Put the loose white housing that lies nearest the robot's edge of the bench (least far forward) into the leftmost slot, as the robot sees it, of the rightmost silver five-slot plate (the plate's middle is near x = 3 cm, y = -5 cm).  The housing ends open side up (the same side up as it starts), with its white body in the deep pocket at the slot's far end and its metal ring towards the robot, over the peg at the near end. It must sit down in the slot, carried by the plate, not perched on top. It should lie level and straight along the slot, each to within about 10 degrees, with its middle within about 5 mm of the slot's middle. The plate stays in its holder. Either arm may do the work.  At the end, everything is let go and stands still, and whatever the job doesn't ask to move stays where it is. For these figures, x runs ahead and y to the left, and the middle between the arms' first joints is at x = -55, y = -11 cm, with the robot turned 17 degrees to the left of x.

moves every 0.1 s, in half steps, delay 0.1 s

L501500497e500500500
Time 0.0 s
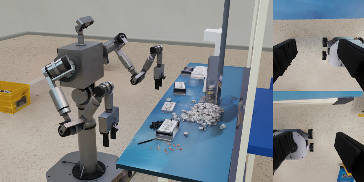C520 R463699589499600501463501407072e422679596 L541697798499600499465499406072e506680815

L506498493501496497500e504498499
L510498488503490497500e505496496
L514498480507486495500e509494495
L518496474508484493500e511492494
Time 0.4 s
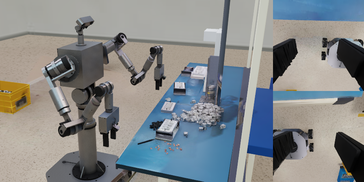C520 R463699589499600501463501407072e422679596 L542697796500600501470501404072e507679814

L521496469507482491500e512490493
L520496467508480488500e514488493
L523496464510476486500e516486490
L524498461509474484500e517486487
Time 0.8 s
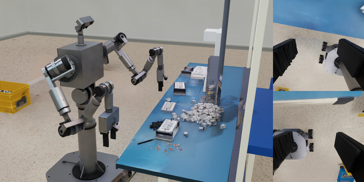C520 R463699589499600501463501407072e422679596 L546697789507599508486509401072e510677813

L523500459508472482500e517484487
L523500459508472480500e519482487
L522500462508472480500e519482487
L522502462507470478500e518482485
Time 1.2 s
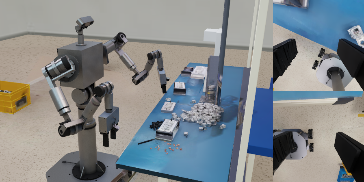C520 R463699589499600501463501407072e422679596 L550697781517597517510516402072e513674810

L522502460506472475500e518482485
L521504465504474475500e516482486
L520504467503474473500e514482486
L519504470501474474500e514484486
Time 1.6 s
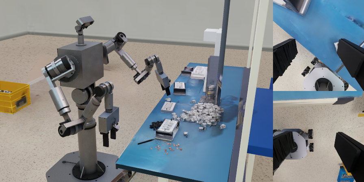C520 R463699589499600501463501407072e422679596 L554698773530592526535515407072e517670807

L518506474500478477500e512484487
L517504477500480477500e510486488
L516504479498482477500e508488488
L515504484498486482500e508490493
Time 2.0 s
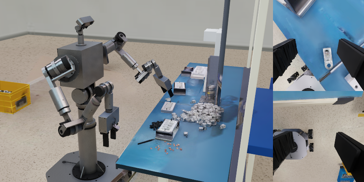C520 R463699589499600501463501407072e422679596 L558699768541585533553507415072e519667805

L510502488499490485500e506492493
L509500490498492488500e504494494
L506502493498496494500e503496497
L503500497e501498497
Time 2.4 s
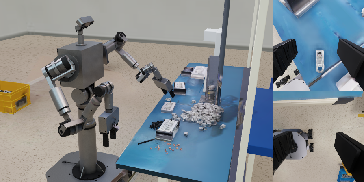C520 R463699589499600501463501407072e422679596 L560700766546582535559501419072e520665804

hold
hold
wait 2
L501504497500500500493
L500508496499500498493
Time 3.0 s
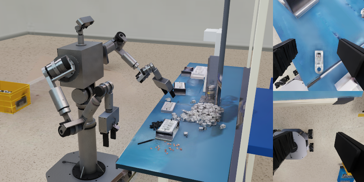C520 R463699589499600501463501407072e422679596 L560700765547581535560500420072e520665804

L500512496499500498485
L503512497500500500485
L501514497502500499485
L499514498502500499485
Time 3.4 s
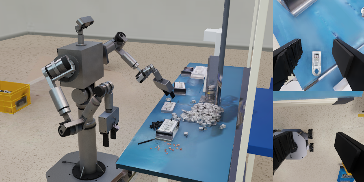C520 R463699589499600501463501407072e422679596 L561702765547581535560500420050e520666804

L500512500500500500485
L501508502500500500486
L500504500500500500485
L500502500500500500485
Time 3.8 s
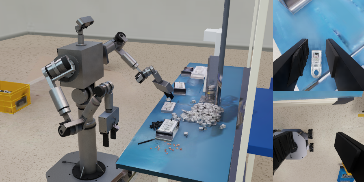C520 R463699589499600501463501407072e422679596 L561704765548581535560500420027e519666804

L500500500500500500486
L500500500500500500489
L500500500500500500491
L500500500500500500495
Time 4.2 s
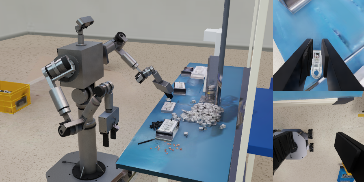C520 R463699589499600501463501407072e422679596 L561705765548581535560500420014e519666804

L500500500500500500495
L500488500500500500494
L500476500
L501472497
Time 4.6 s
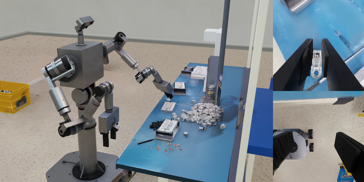C520 R463699589499600501463501407072e422679596 L561703765547580536560500420015e519666804

L501472497
L500472496498504501490
L500472494498510501490
L499472492500512500490
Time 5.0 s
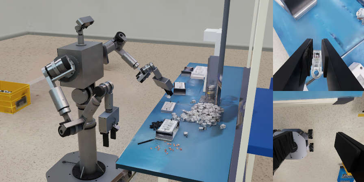C520 R463699589499600501463501407072e422679596 L561698764548581534558500418014e521664802

L498480494500508500490
L497480491500510500490
L496480484500514500490
L496480484499514498490
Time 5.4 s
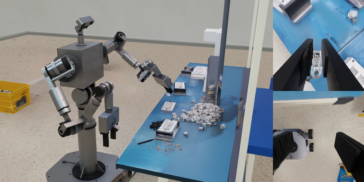C520 R463699589499600501463501407072e422679596 L560693762550581530551500414014e522663802

L497490492500508500490
hold
hold
hold
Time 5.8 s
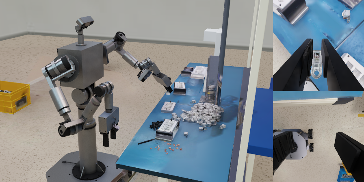C520 R463699589499600501463501407072e422679596 L560691760552581527547500412014e523662802

L498500488500504500490
L495500476500506500490
L492498473500506500490
L492500473500508500490
L494500472500508500490
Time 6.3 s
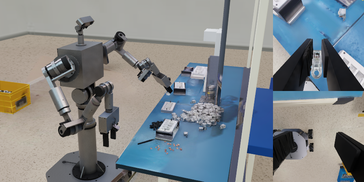C520 R463699589499600501463501407072e422679596 L559690757553581526543500410014e523661800

L494500479
L494500479500504500490
L493500475500506500490
L492498473500506500490
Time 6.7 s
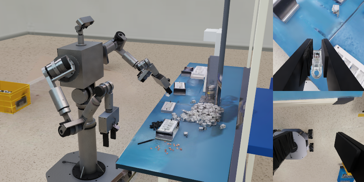C520 R463699589499600501463501407072e422679596 L558691752554581523540500408014e522661797

L492498473500506500490
L492500473500506500490
L492500473500506500490
L492500473500506500490
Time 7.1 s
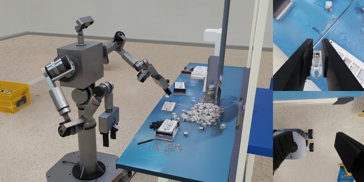C520 R463699589499600501463501407072e422679596 L556690746555581521536500407014e522660793

L493500475500506500490
L494500472500506500490
L494500472500506500490
L492500473500506500490
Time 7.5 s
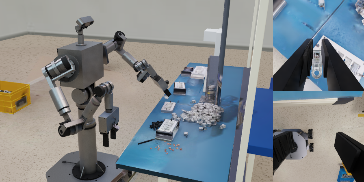C520 R463699589499600501463501407072e422679596 L555691740556581518531500405014e521659789

L492500471500506500490
L492498473500506500490
L492498473
L492500473500506500490
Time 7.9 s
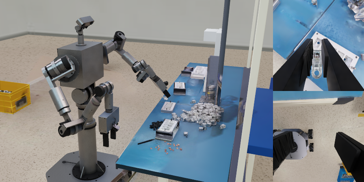C520 R463699589499600501463501407072e422679596 L553690734557581516527500404014e520658786

L493500475500506500490
L493500475500506500490
L492500473500506500490
L492500473500506500490
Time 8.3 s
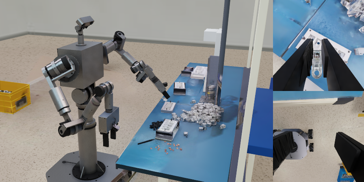C520 R463699589499600501463501407072e422679596 L552691729557581514524500403014e519657783

L492500473500506500490
L492498473500506500490e503482486
L492498473500506500490e505480485
L494498472500506500490
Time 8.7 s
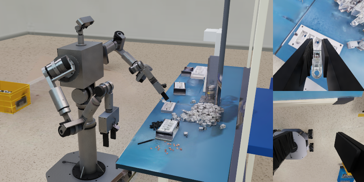C520 R463699589499600501463501407072e422679596 L549691722558581510518500402014e518655779

L495500474500506500490
L492500473
L492500473500504500490
L492500473500506500490
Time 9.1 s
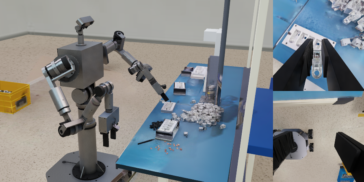C520 R463699589499600501463501407072e422679596 L549691717558581509515500401014e518652776

L492502473500506500490e504482488
L492502473500506500490e506478487
L495498474501506497490
L494500472500506500490
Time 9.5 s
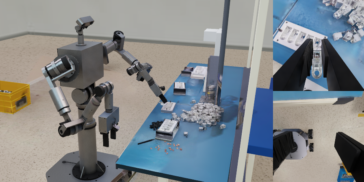C520 R463699589499600501463501407072e422679596 L547691711558581506510500401014e518650772

L492502473500506500490
L493504475500506500490
L493504475500506500490e502482489
L493504475500506500490e502480489
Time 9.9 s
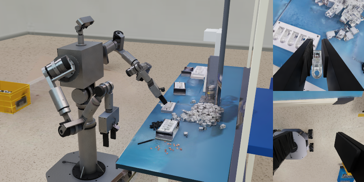C520 R463699589499600501463501407072e422679596 L545692705559581503506500400014e516648770

L495504476500506500490
L493506475500506500490
L493506475500506500490
L493506475500506500490
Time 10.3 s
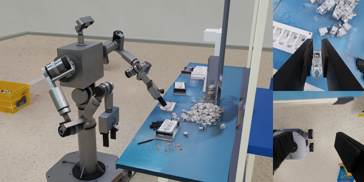C520 R463699589499600501463501407072e422679596 L544693700559581500501500400014e516645767

L494508477500506500490e500480489
L494512479500506500490e502478489
L494510479501506497490
L498508482501504497490
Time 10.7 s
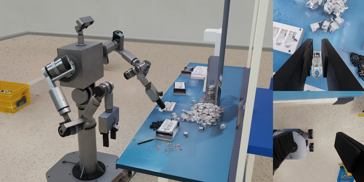C520 R463699589499600501463501407072e422679596 L542695695559581498496500400014e515643764

L494510485500504500490
L495510487
L497510491500504500490e505486496
L497510492e508484497
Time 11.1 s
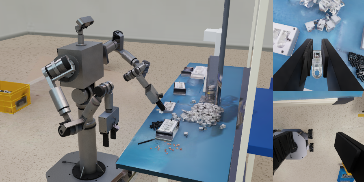C520 R463699589499600501463501407072e422679596 L541698692559581496494500400014e514642763

L500510494
L500510494
L500508496500502500490
L499508496
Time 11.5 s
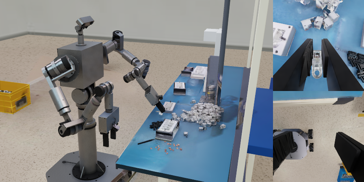C520 R463699589499600501463501407072e422679596 L542699690559580495493500400014e514641762

L499508496e506486498
L499506498e508484497
L502504499
L500506500
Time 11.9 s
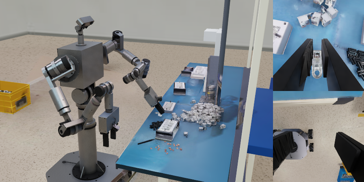C520 R463699589499600501463501407072e422679596 L540701689559581495491500400014e514639762

L500506500
L499504498
L500504500e506488498
L500506500e506486500
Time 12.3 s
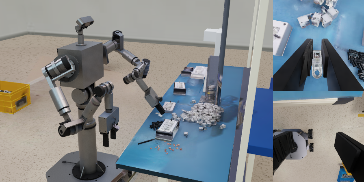C520 R463699589499600501463501407072e422679596 L541702689559581495492500400014e514639761

L499504498
L500504500
L500504500
L500504500
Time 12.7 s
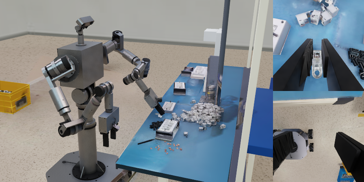C520 R463699589499600501463501407072e422679596 L541703689559581495491500400014e514638761

L500504500
L500506500e506486500
L500506500e506484500
hold
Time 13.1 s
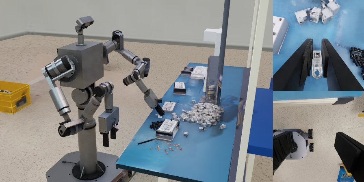C520 R463699589499600501463501407072e422679596 L540704689559581495491500400014e514637761

hold
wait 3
L500500500500502500519
L500500500500502500519
L500500500500500500505
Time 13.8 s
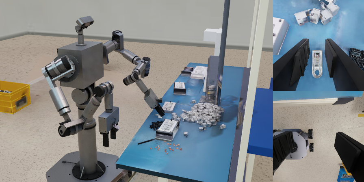C520 R463699589499600501463501407072e422679596 L541704689559580494491500400030e515636761

hold
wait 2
R507494508499500498500 L500492500
R513490517499498496500 L500486500
R516488522 L500484500
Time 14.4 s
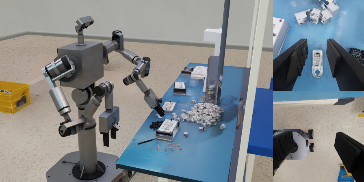C520 R463698589500600501462501407072e423679597 L541704689559580494491500400033e515636761

R516488522499498496500 L500484500
R518488519498498494500 L500486500
R512490515e504496494 L500488500
R512492515500498496500e504496492 L501486502e508480499
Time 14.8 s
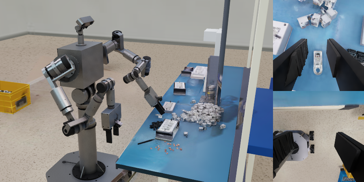C520 R467696594503600500464501407072e426678599 L541701689559580494491500400033e516634761

R514490516498498494500 L501484504e511476500
R516490522499498496500 L504482505
R518490521499498496500 L502482506
R516490522498498494500 L500482504
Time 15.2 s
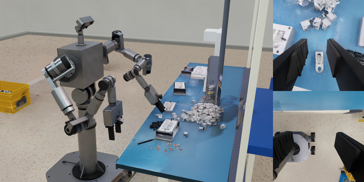C520 R470694598506600499465501406072e428678599 L541697690559580494491500400033e518631761

R516490522500498494500e510494498 L500482504
R516490522e511492494 L502482506
R516488520499498496500 L502482506
R511492513 L501490504
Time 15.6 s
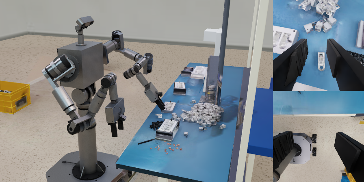C520 R474692603509600499466502406072e431677601 L541694691559580494491500400033e519629762

R511494513499498496500 L501492508500500500511
R515492518 L502490516500500500511
R516490520499498496500 L502492518
R516490522498498494500e509494497 L505492519e516488515
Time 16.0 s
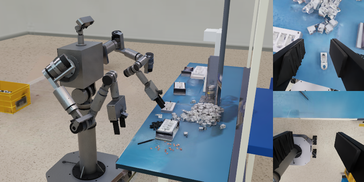C520 R476690605512599498467502406072e433676602 L541692693559580494491500400044e521628764

R516490522498498494500e509492495 L505490519e516486515
R516490520498496494500 L505488519
R516490522 L502492518
R516490520499498496500 L502492518
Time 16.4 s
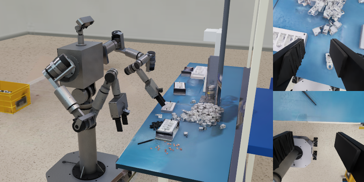C520 R480688610516599497469502405072e436675603 L542689698559580494491500400044e524626767

R510494511 L502494510
R511496513499500496500 L503496514500500500507
R516494520500500496500e509492495 L505496524500500500507
R516492522500498496500e511490494 L505498526
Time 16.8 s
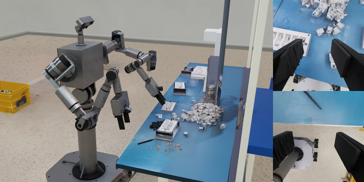C520 R483687614518598497470502405072e438674605 L542688701559580494490500400050e526626770

R516490520499496496500 L505498526
R516492522498498494500 L503496526
R516492520498498494500 L503496526
R516492522 L505496526
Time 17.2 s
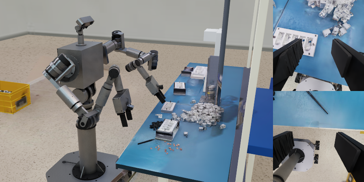C520 R486685618522598496471502404072e440673605 L543688707559581494490500400051e529626775

R518492521499498496500 L505498526
R512494515e507494495 L504498516
R510496516499498496500e505494492 L502500516
R515494518498498494500 L503500525
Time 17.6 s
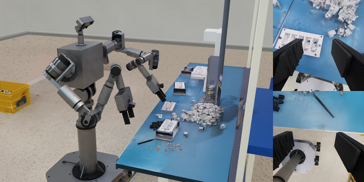C520 R489684623524597496473502404072e443672607 L544687711559581494491500400051e532627779

R516492522 L506500528
R516494522499498496500 L505500526
R516494522498498494500 L503500526
R516492522500498496500 L503500526
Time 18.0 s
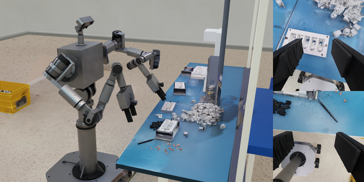C520 R492682626527596495474502403072e444671608 L545687716559581494490500400051e533627783

R516492522500498496500 L505500526
R516494522498498494500 L505502526
R509496514e507494495 L504500516e502516516
R509496514e509492495 L504500516e501516515
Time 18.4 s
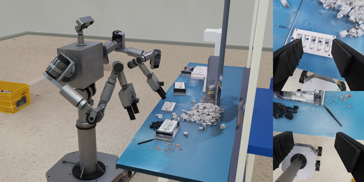C520 R496681630531595494476502403072e446670611 L546687722559581494490500400051e535628788

R517494517499498496500 L501502521
R516494522498498494500 L501500521
R516496522498498494500 L504500522
R516494522 L505500524
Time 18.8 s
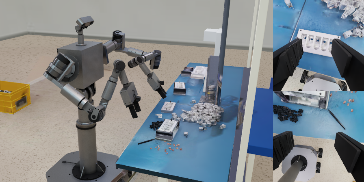C520 R499680635534594494477502403072e448669612 L546687726559581494490500400051e536630792

R516494522500498496500 L505500524
R517494524500498494500 L505500524e502518523
R515496522498498494500 L504500522e500520523
R516496522 L501504519
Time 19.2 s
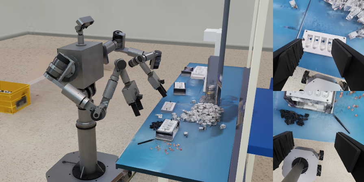C520 R503679639538592494478502402072e450668615 L547687731559580494491500400051e537632797

R516496522499498496500 L502502516
R516496522498498494500 L501500515
R514498520 L503500514
R513498517499498496500 L502500512e497518514
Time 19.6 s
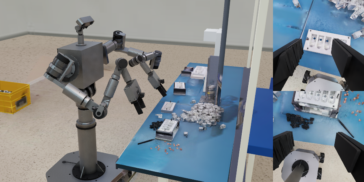C520 R506678644541591493479502402072e451667618 L548687735559581494491500400051e537633800

R512496515 L502500512e496520512
R509498514499498498500 L502502512
R509498514500498496500e499504520 L501500508
R509498512e497506520 L500500506
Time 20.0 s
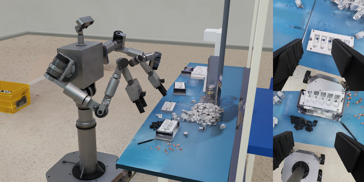C520 R509678647543590493481501402072e452667620 L548687737559581495491500400051e537635802

R505500509 L500500506
R505498509499500498500 L502500506e494520507
R505498509 L502500506e493522505
R505500509499498498500 L498502505
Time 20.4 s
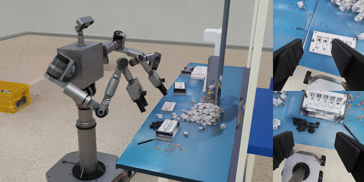C520 R510677649544589493481502402072e451668623 L549687739559580495491500400051e537637804

R507500506 L500500504
R504500505
R504500505e497504516 L501500502
R504500505e497504516 L501500502e492518503
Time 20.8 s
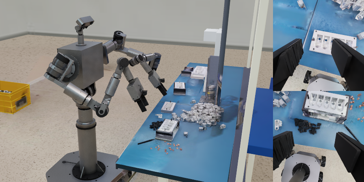C520 R511677650545589493482502402072e452667623 L549687739559581495491500400051e537638804

R503498508499500498500 L501500502e492522503
R504498505 L499502503
R503500503
R503500503 L501500504
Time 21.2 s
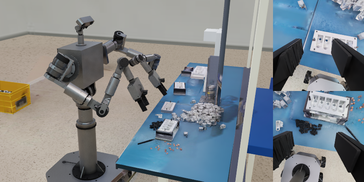C520 R512677651546589493482501402072e451668626 L549687740559581494491500400051e536640805

R501500504
R501500504499500498500 Le492522501
R504500505 L501500502e490526502
R503500503 L499502503
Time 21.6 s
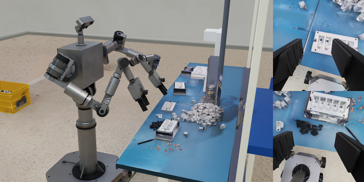C520 R513677652546588492482501402072e452668626 L549687740559580495491500400051e535642806

R503498503 L500500504
R504498505 L501498504
R502500506499498498500
R501500502 Le492520501
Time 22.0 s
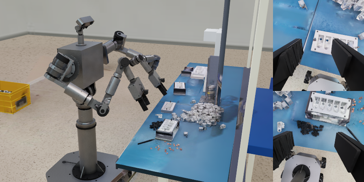C520 R513677653547588492482501402072e452667627 L549687740559581494491500400051e535643806

Le492520501
hold
hold
hold
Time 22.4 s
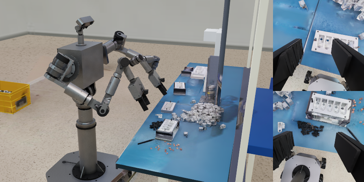C520 R514677653547588492482501402072e452668627 L549687741559580494491500400051e534644806

R507504508e500500504
R531512531501498497500e501498515
R554526559500496496500e503496526
R568538580500494494500e505494537
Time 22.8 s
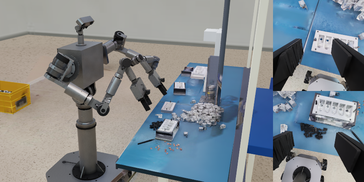C520 R519679658549587494484502401072e452667629 L549687741559581494491500400051e534645806

R575550594500492494500e505492543
R570558598497492492500e505490547
R560558593495490491500e502492546
R549554582497490491500e502492540
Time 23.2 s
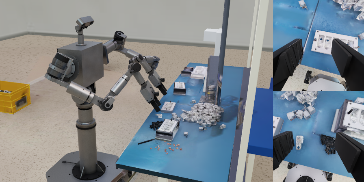C520 R535690678555584496489502401072e453666638 L549687741559581494491500400051e534645806

R536546563497494492500e501492532
R520528537497496497500e501494521
R507508514e501496508
hold
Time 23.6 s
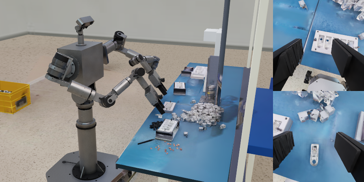C520 R541698689558581496493500400072e453665644 L549687741559581494491500400051e534645806

hold
hold
hold
R497506499500502500493
R497512499500502500493
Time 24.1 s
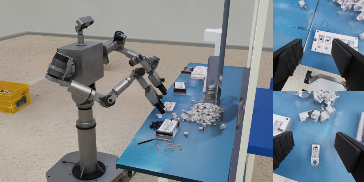C520 R541698689558581496494500400072e453664644 L549687741559581494491500400051e534645806

R497518499500502500485
R495520498500504500485
R497520499500502500485
R498520501500500500485
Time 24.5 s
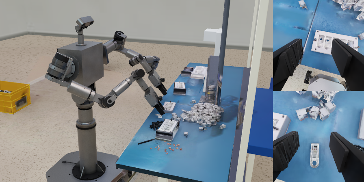C520 R541701689558581495491500400053e452666644 L549687741559581494491500400051e534645806

R497518499500500500485
R500516500500500500486
R500508500500500500485
R500502500500500500485
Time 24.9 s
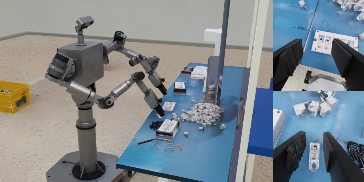C520 R541705689559581495492500400027e450667644 L549687741559581494491500400051e534645806

R500500500500500500486
R500500500500500500489
R500500500500500500491
R500500500500500500495
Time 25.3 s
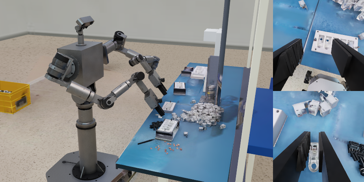C520 R541705689559581495492500400014e450667644 L549687741559581494491500400051e534645806

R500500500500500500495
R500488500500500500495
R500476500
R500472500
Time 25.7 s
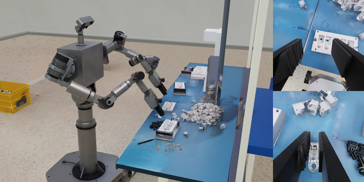C520 R541704689558581495491500400014e451667644 L549687741559581494491500400051e534645806

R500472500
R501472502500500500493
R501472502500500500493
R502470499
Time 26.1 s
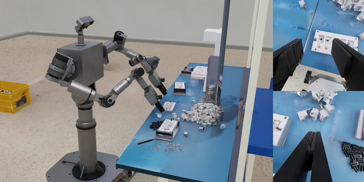C520 R540698689558581495491500400000e452665644 L549687741559581494491500400051e534645806

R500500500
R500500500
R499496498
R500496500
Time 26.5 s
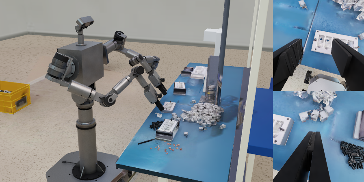C520 R540696689558581495492500400000e453664645 L549687741559581494491500400051e534645806

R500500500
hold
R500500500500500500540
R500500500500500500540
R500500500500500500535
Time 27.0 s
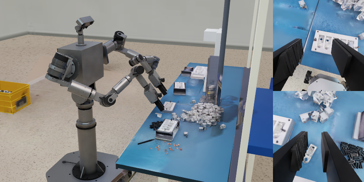C520 R540696689558581495492500400032e453664645 L549687741559581494491500400051e534645806

R500500500500500500517
hold
hold
hold
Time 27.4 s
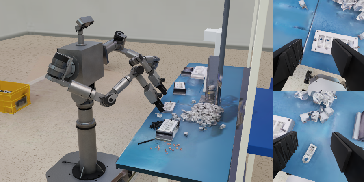C520 R540696689558581495492500400058e453664645 L549687741559581494491500400051e534645806

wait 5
R497508503499510496493
R496516508498518494493
R495522510497518492485
R495524508499520492485
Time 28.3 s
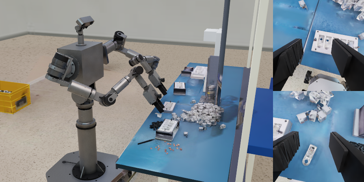C520 R540698689560579489482500402048e452664647 L549687741559581494491500400051e534645806

R494514507499512496490
R497516503499504498494
R499524503
R498518501
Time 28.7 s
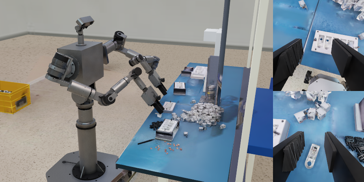C520 R540701690562577484475500403035e450665650 L549687741559581494491500400051e534645806

R500512500
R500514500
R497508499500502500493
R500502500500502500493
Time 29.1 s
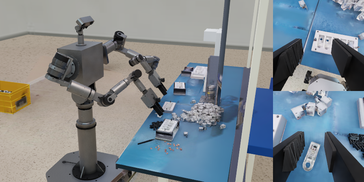C520 R540704691562577484475500403034e449666650 L549687741559581494491500400051e534645806

R500500500500500500485e507496495
R500500500500500500485e506496493
R499500503500500500488
R500500500500500500489
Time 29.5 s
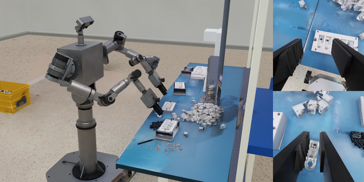C520 R539705692562577484475500403017e450666650 L549687741559581494491500400051e534645806

R500500500500500500490
R500500500500500500494
R500500500500500500494
R495500493500494500493
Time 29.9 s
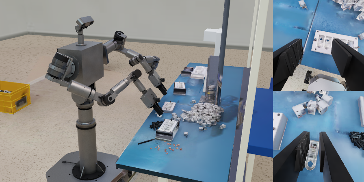C520 R539705691562577484474500403017e450666650 L549687741559581494491500400051e534645806

R491498488500488500490
R491500482500490500490
R493502488
R495502491500494500490
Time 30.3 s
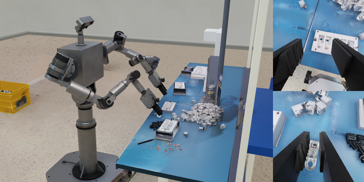C520 R538704689563577488480500402017e448669645 L549687741559581494491500400051e534645806

R493500492500490500490
R493502488500492500490
R493502488500494500490
R495502491498496501490
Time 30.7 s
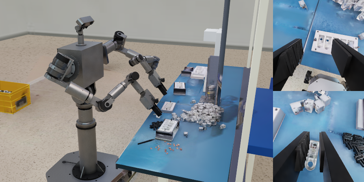C520 R536704687564577491486500401016e447671642 L549687741559581494491500400051e534645806

R498500494498498501518e506498487
R499500498500498500518e505498490
R500500500500500500505
hold
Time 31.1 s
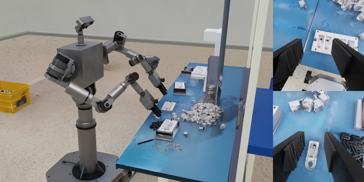C520 R536704686564577492488500401034e448671639 L549687741559581494491500400051e534645806

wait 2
R502488499500506500505
R501478497500510500505
R502478499500518500507
R504480499500526500506
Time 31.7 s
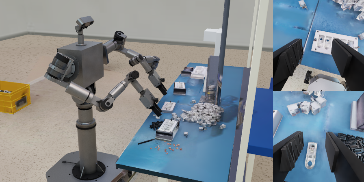C520 R536702685563577488481499402041e449670641 L549687741559581494491500400051e534645806

R503488501502514499500
R501496504
hold
hold
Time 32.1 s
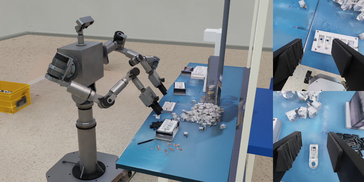C520 R537700685562577483473500404044e450667645 L549687741559581494491500400051e534645806

hold
R501504502500500500493
R501508502498500501493
R499506503498500501487
R499506503499498498489
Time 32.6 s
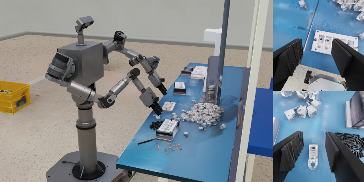C520 R537701685561577482473500404035e450667645 L549687741559581494491500400051e534645806

R499508503
R498508501
R500506500
R500506500
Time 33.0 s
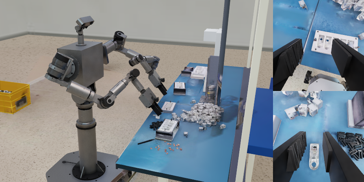C520 R537702686562577483474500404028e449668645 L549687741559581494491500400051e534645806

R498506501
R498506501
R500506500
R500504500
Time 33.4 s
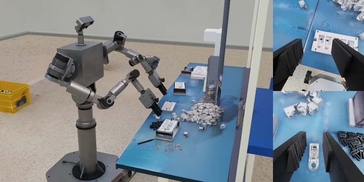C520 R537703686562576483474500404028e449668645 L549687741559581494491500400051e534645806

R500504500
R500506500
R500504500
R500504500
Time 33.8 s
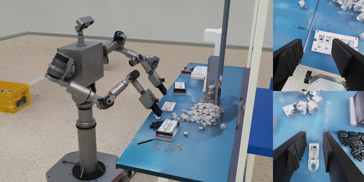C520 R537704686562576483474500404028e449669645 L549687741559581494491500400051e534645806

R500506500
R500504500
R498504501
hold
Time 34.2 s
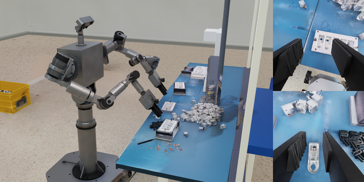C520 R537705686562576483474500404028e449669645 L549687741559581494491500400051e534645806

R500502500500498500493e506496493
R500500500500498500493e506496493
R502500499500500500486
R500500500500502500486
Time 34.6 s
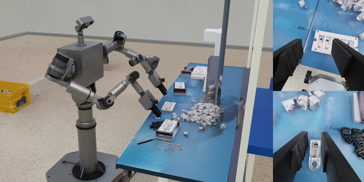C520 R536706687562577483475499403019e449669644 L549687741559581494491500400051e534645806

R500500500500500500490
R500500500500500500494
R500500500500500500494
R501500502500500500494
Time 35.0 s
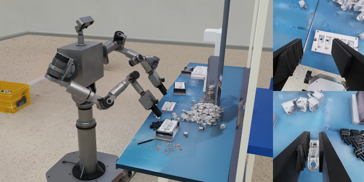C520 R536706686562576483474499403015e449669644 L549687741559581494491500400051e534645806

hold
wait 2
R500488500
R500476500
R500472500
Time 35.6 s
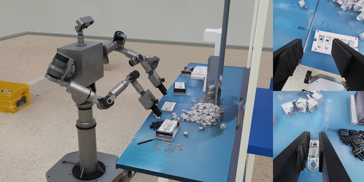C520 R536704686562577482474499404015e449668645 L549687741559581494491500400051e534645806

R500480500
R503478501
R502474499
R500472500
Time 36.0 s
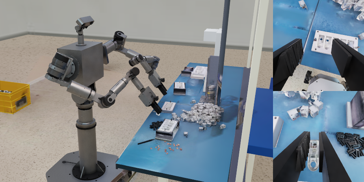C520 R536699686562577483474499403015e451666645 L549687741559581494491500400051e534645806

R500472500500502500490
R501482502
R501480502
R500474500
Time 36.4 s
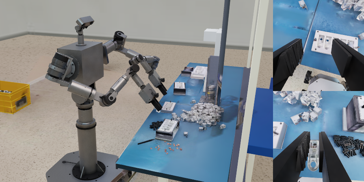C520 R536694686562577482473499404015e453664646 L549687741559581494491500400051e534645806

R503472501500502500490
R503472501
R501480502
R500492500
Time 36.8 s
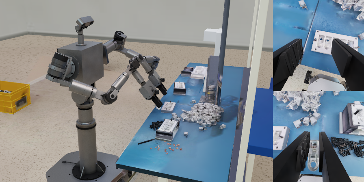C520 R537689685562577481472499404015e455662647 L549687741559581494491500400051e534645806

hold
hold
hold
R526500456500504500490e502502482
R579496350503512501490e506508440
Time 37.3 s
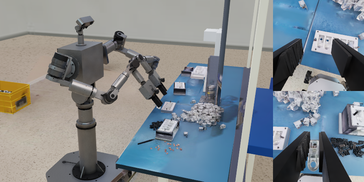C520 R536688686562577481472499404015e455661647 L549687741559581494491500400051e534645806

R603494260503518501490e506510406
R573498281500518500490e502508418
R525500406500508500490e498504467
R504502482
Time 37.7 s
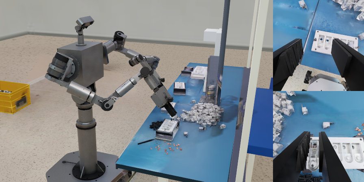C520 R553687645559577475462500408015e456663631 L549687741559581494491500400051e534645806

hold
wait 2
R498502501500500500506
R496506501
R496506501
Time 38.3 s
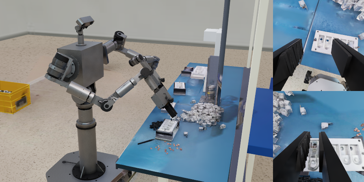C520 R554687644559577476462500407015e456663631 L549687741559581494491500400051e534645806

R498506501
R498506501
R498506501
R498506501
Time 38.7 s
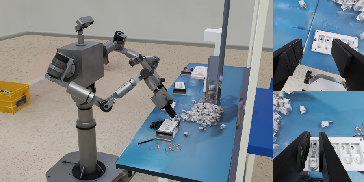C520 R553688645559577476462500407015e455664631 L549687741559581494491500400051e534645806

R498504501
R498504501
R500506500
R500506500
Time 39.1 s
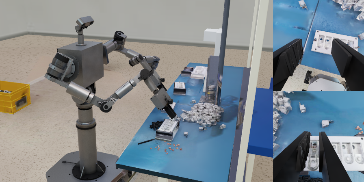C520 R553689645559577476462500407015e455664631 L549687741559581494491500400051e534645806

R500504500
R500504500
R500504500
R498506501
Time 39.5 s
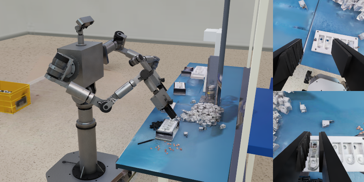C520 R553689645559577476463500407015e454665631 L549687741559581494491500400051e534645806

R498506501
R500506500
R500504500
hold
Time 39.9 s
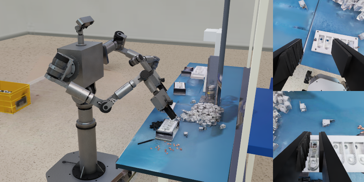C520 R553691645559577476463500407015e454665631 L549687741559581494491500400051e534645806

hold
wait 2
R499504498
R499506498
R499506498
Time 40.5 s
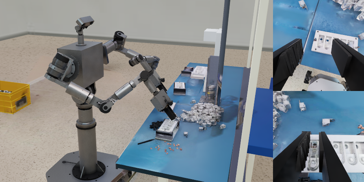C520 R553691645559577476463500407015e454666631 L549687741559581494491500400051e534645806

R499504498
R499504498
R500504500
R500504500
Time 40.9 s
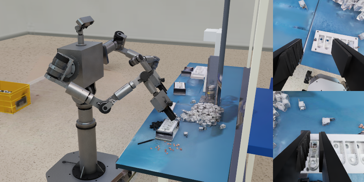C520 R553692645559577476463500407015e453666631 L549687741559581494491500400051e534645806

R500504500
R500504500
R500504500
R502504499
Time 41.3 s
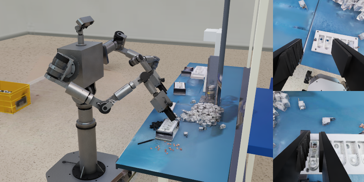C520 R553693645559577476463500407015e453666631 L549687741559581494491500400051e534645806

R501506497
R500504500
R500504500
R502504499
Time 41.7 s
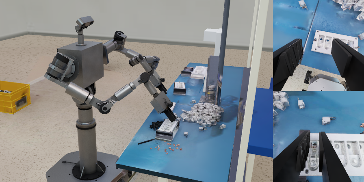C520 R553694645559577476463500407015e453667630 L549687741559581494491500400051e534645806

hold
hold
hold
hold
R500500500500500500514
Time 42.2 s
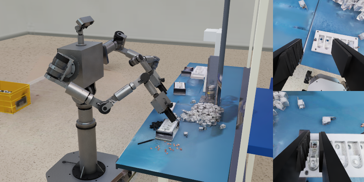C520 R553694645559577476463500407015e453667630 L549687741559581494491500400051e534645806

R500500500500500500507
hold
hold
hold
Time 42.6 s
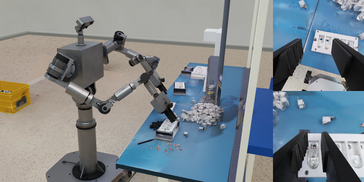C520 R553694645559577476463500407022e453666630 L549687741559581494491500400051e534645806

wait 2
R500488500
R500476500
R500476500
R500474500499500498528
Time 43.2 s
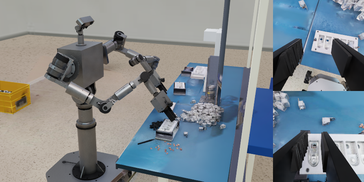C520 R553692645559577476462500407022e454666631 L549687741559581494491500400051e534645806

R500472500499500498528
R502472499500500500506
R502472499
R500472500
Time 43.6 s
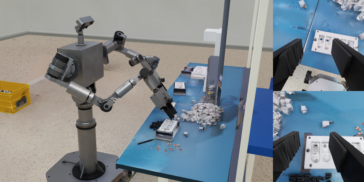C520 R553687646559577476463500407051e455664631 L549687741559581494491500400051e534645806

R500474500
R503486501
R502496499
hold
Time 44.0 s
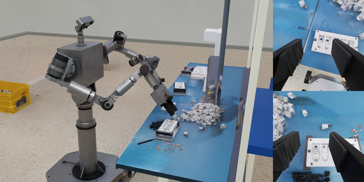C520 R553682645560577476463500407051e457662631 L549687741559581494491500400051e534645806

hold
hold
hold
hold
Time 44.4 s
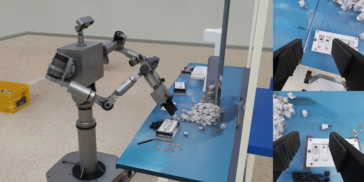C520 R553682645560577476463500407051e457662631 L549687741559581494491500400051e534645806

hold
hold
hold
hold
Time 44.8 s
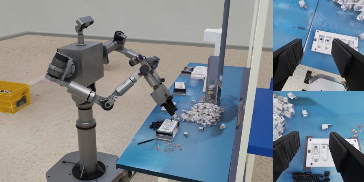C520 R553682645560577476463500407051e457662631 L549687741559581494491500400051e534645806

hold
hold
hold
hold
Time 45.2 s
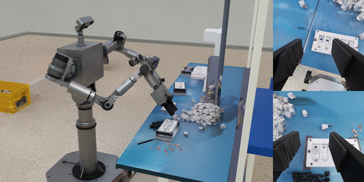C520 R553682645560577476463500407051e457662631 L549687741559581494491500400051e534645806

done
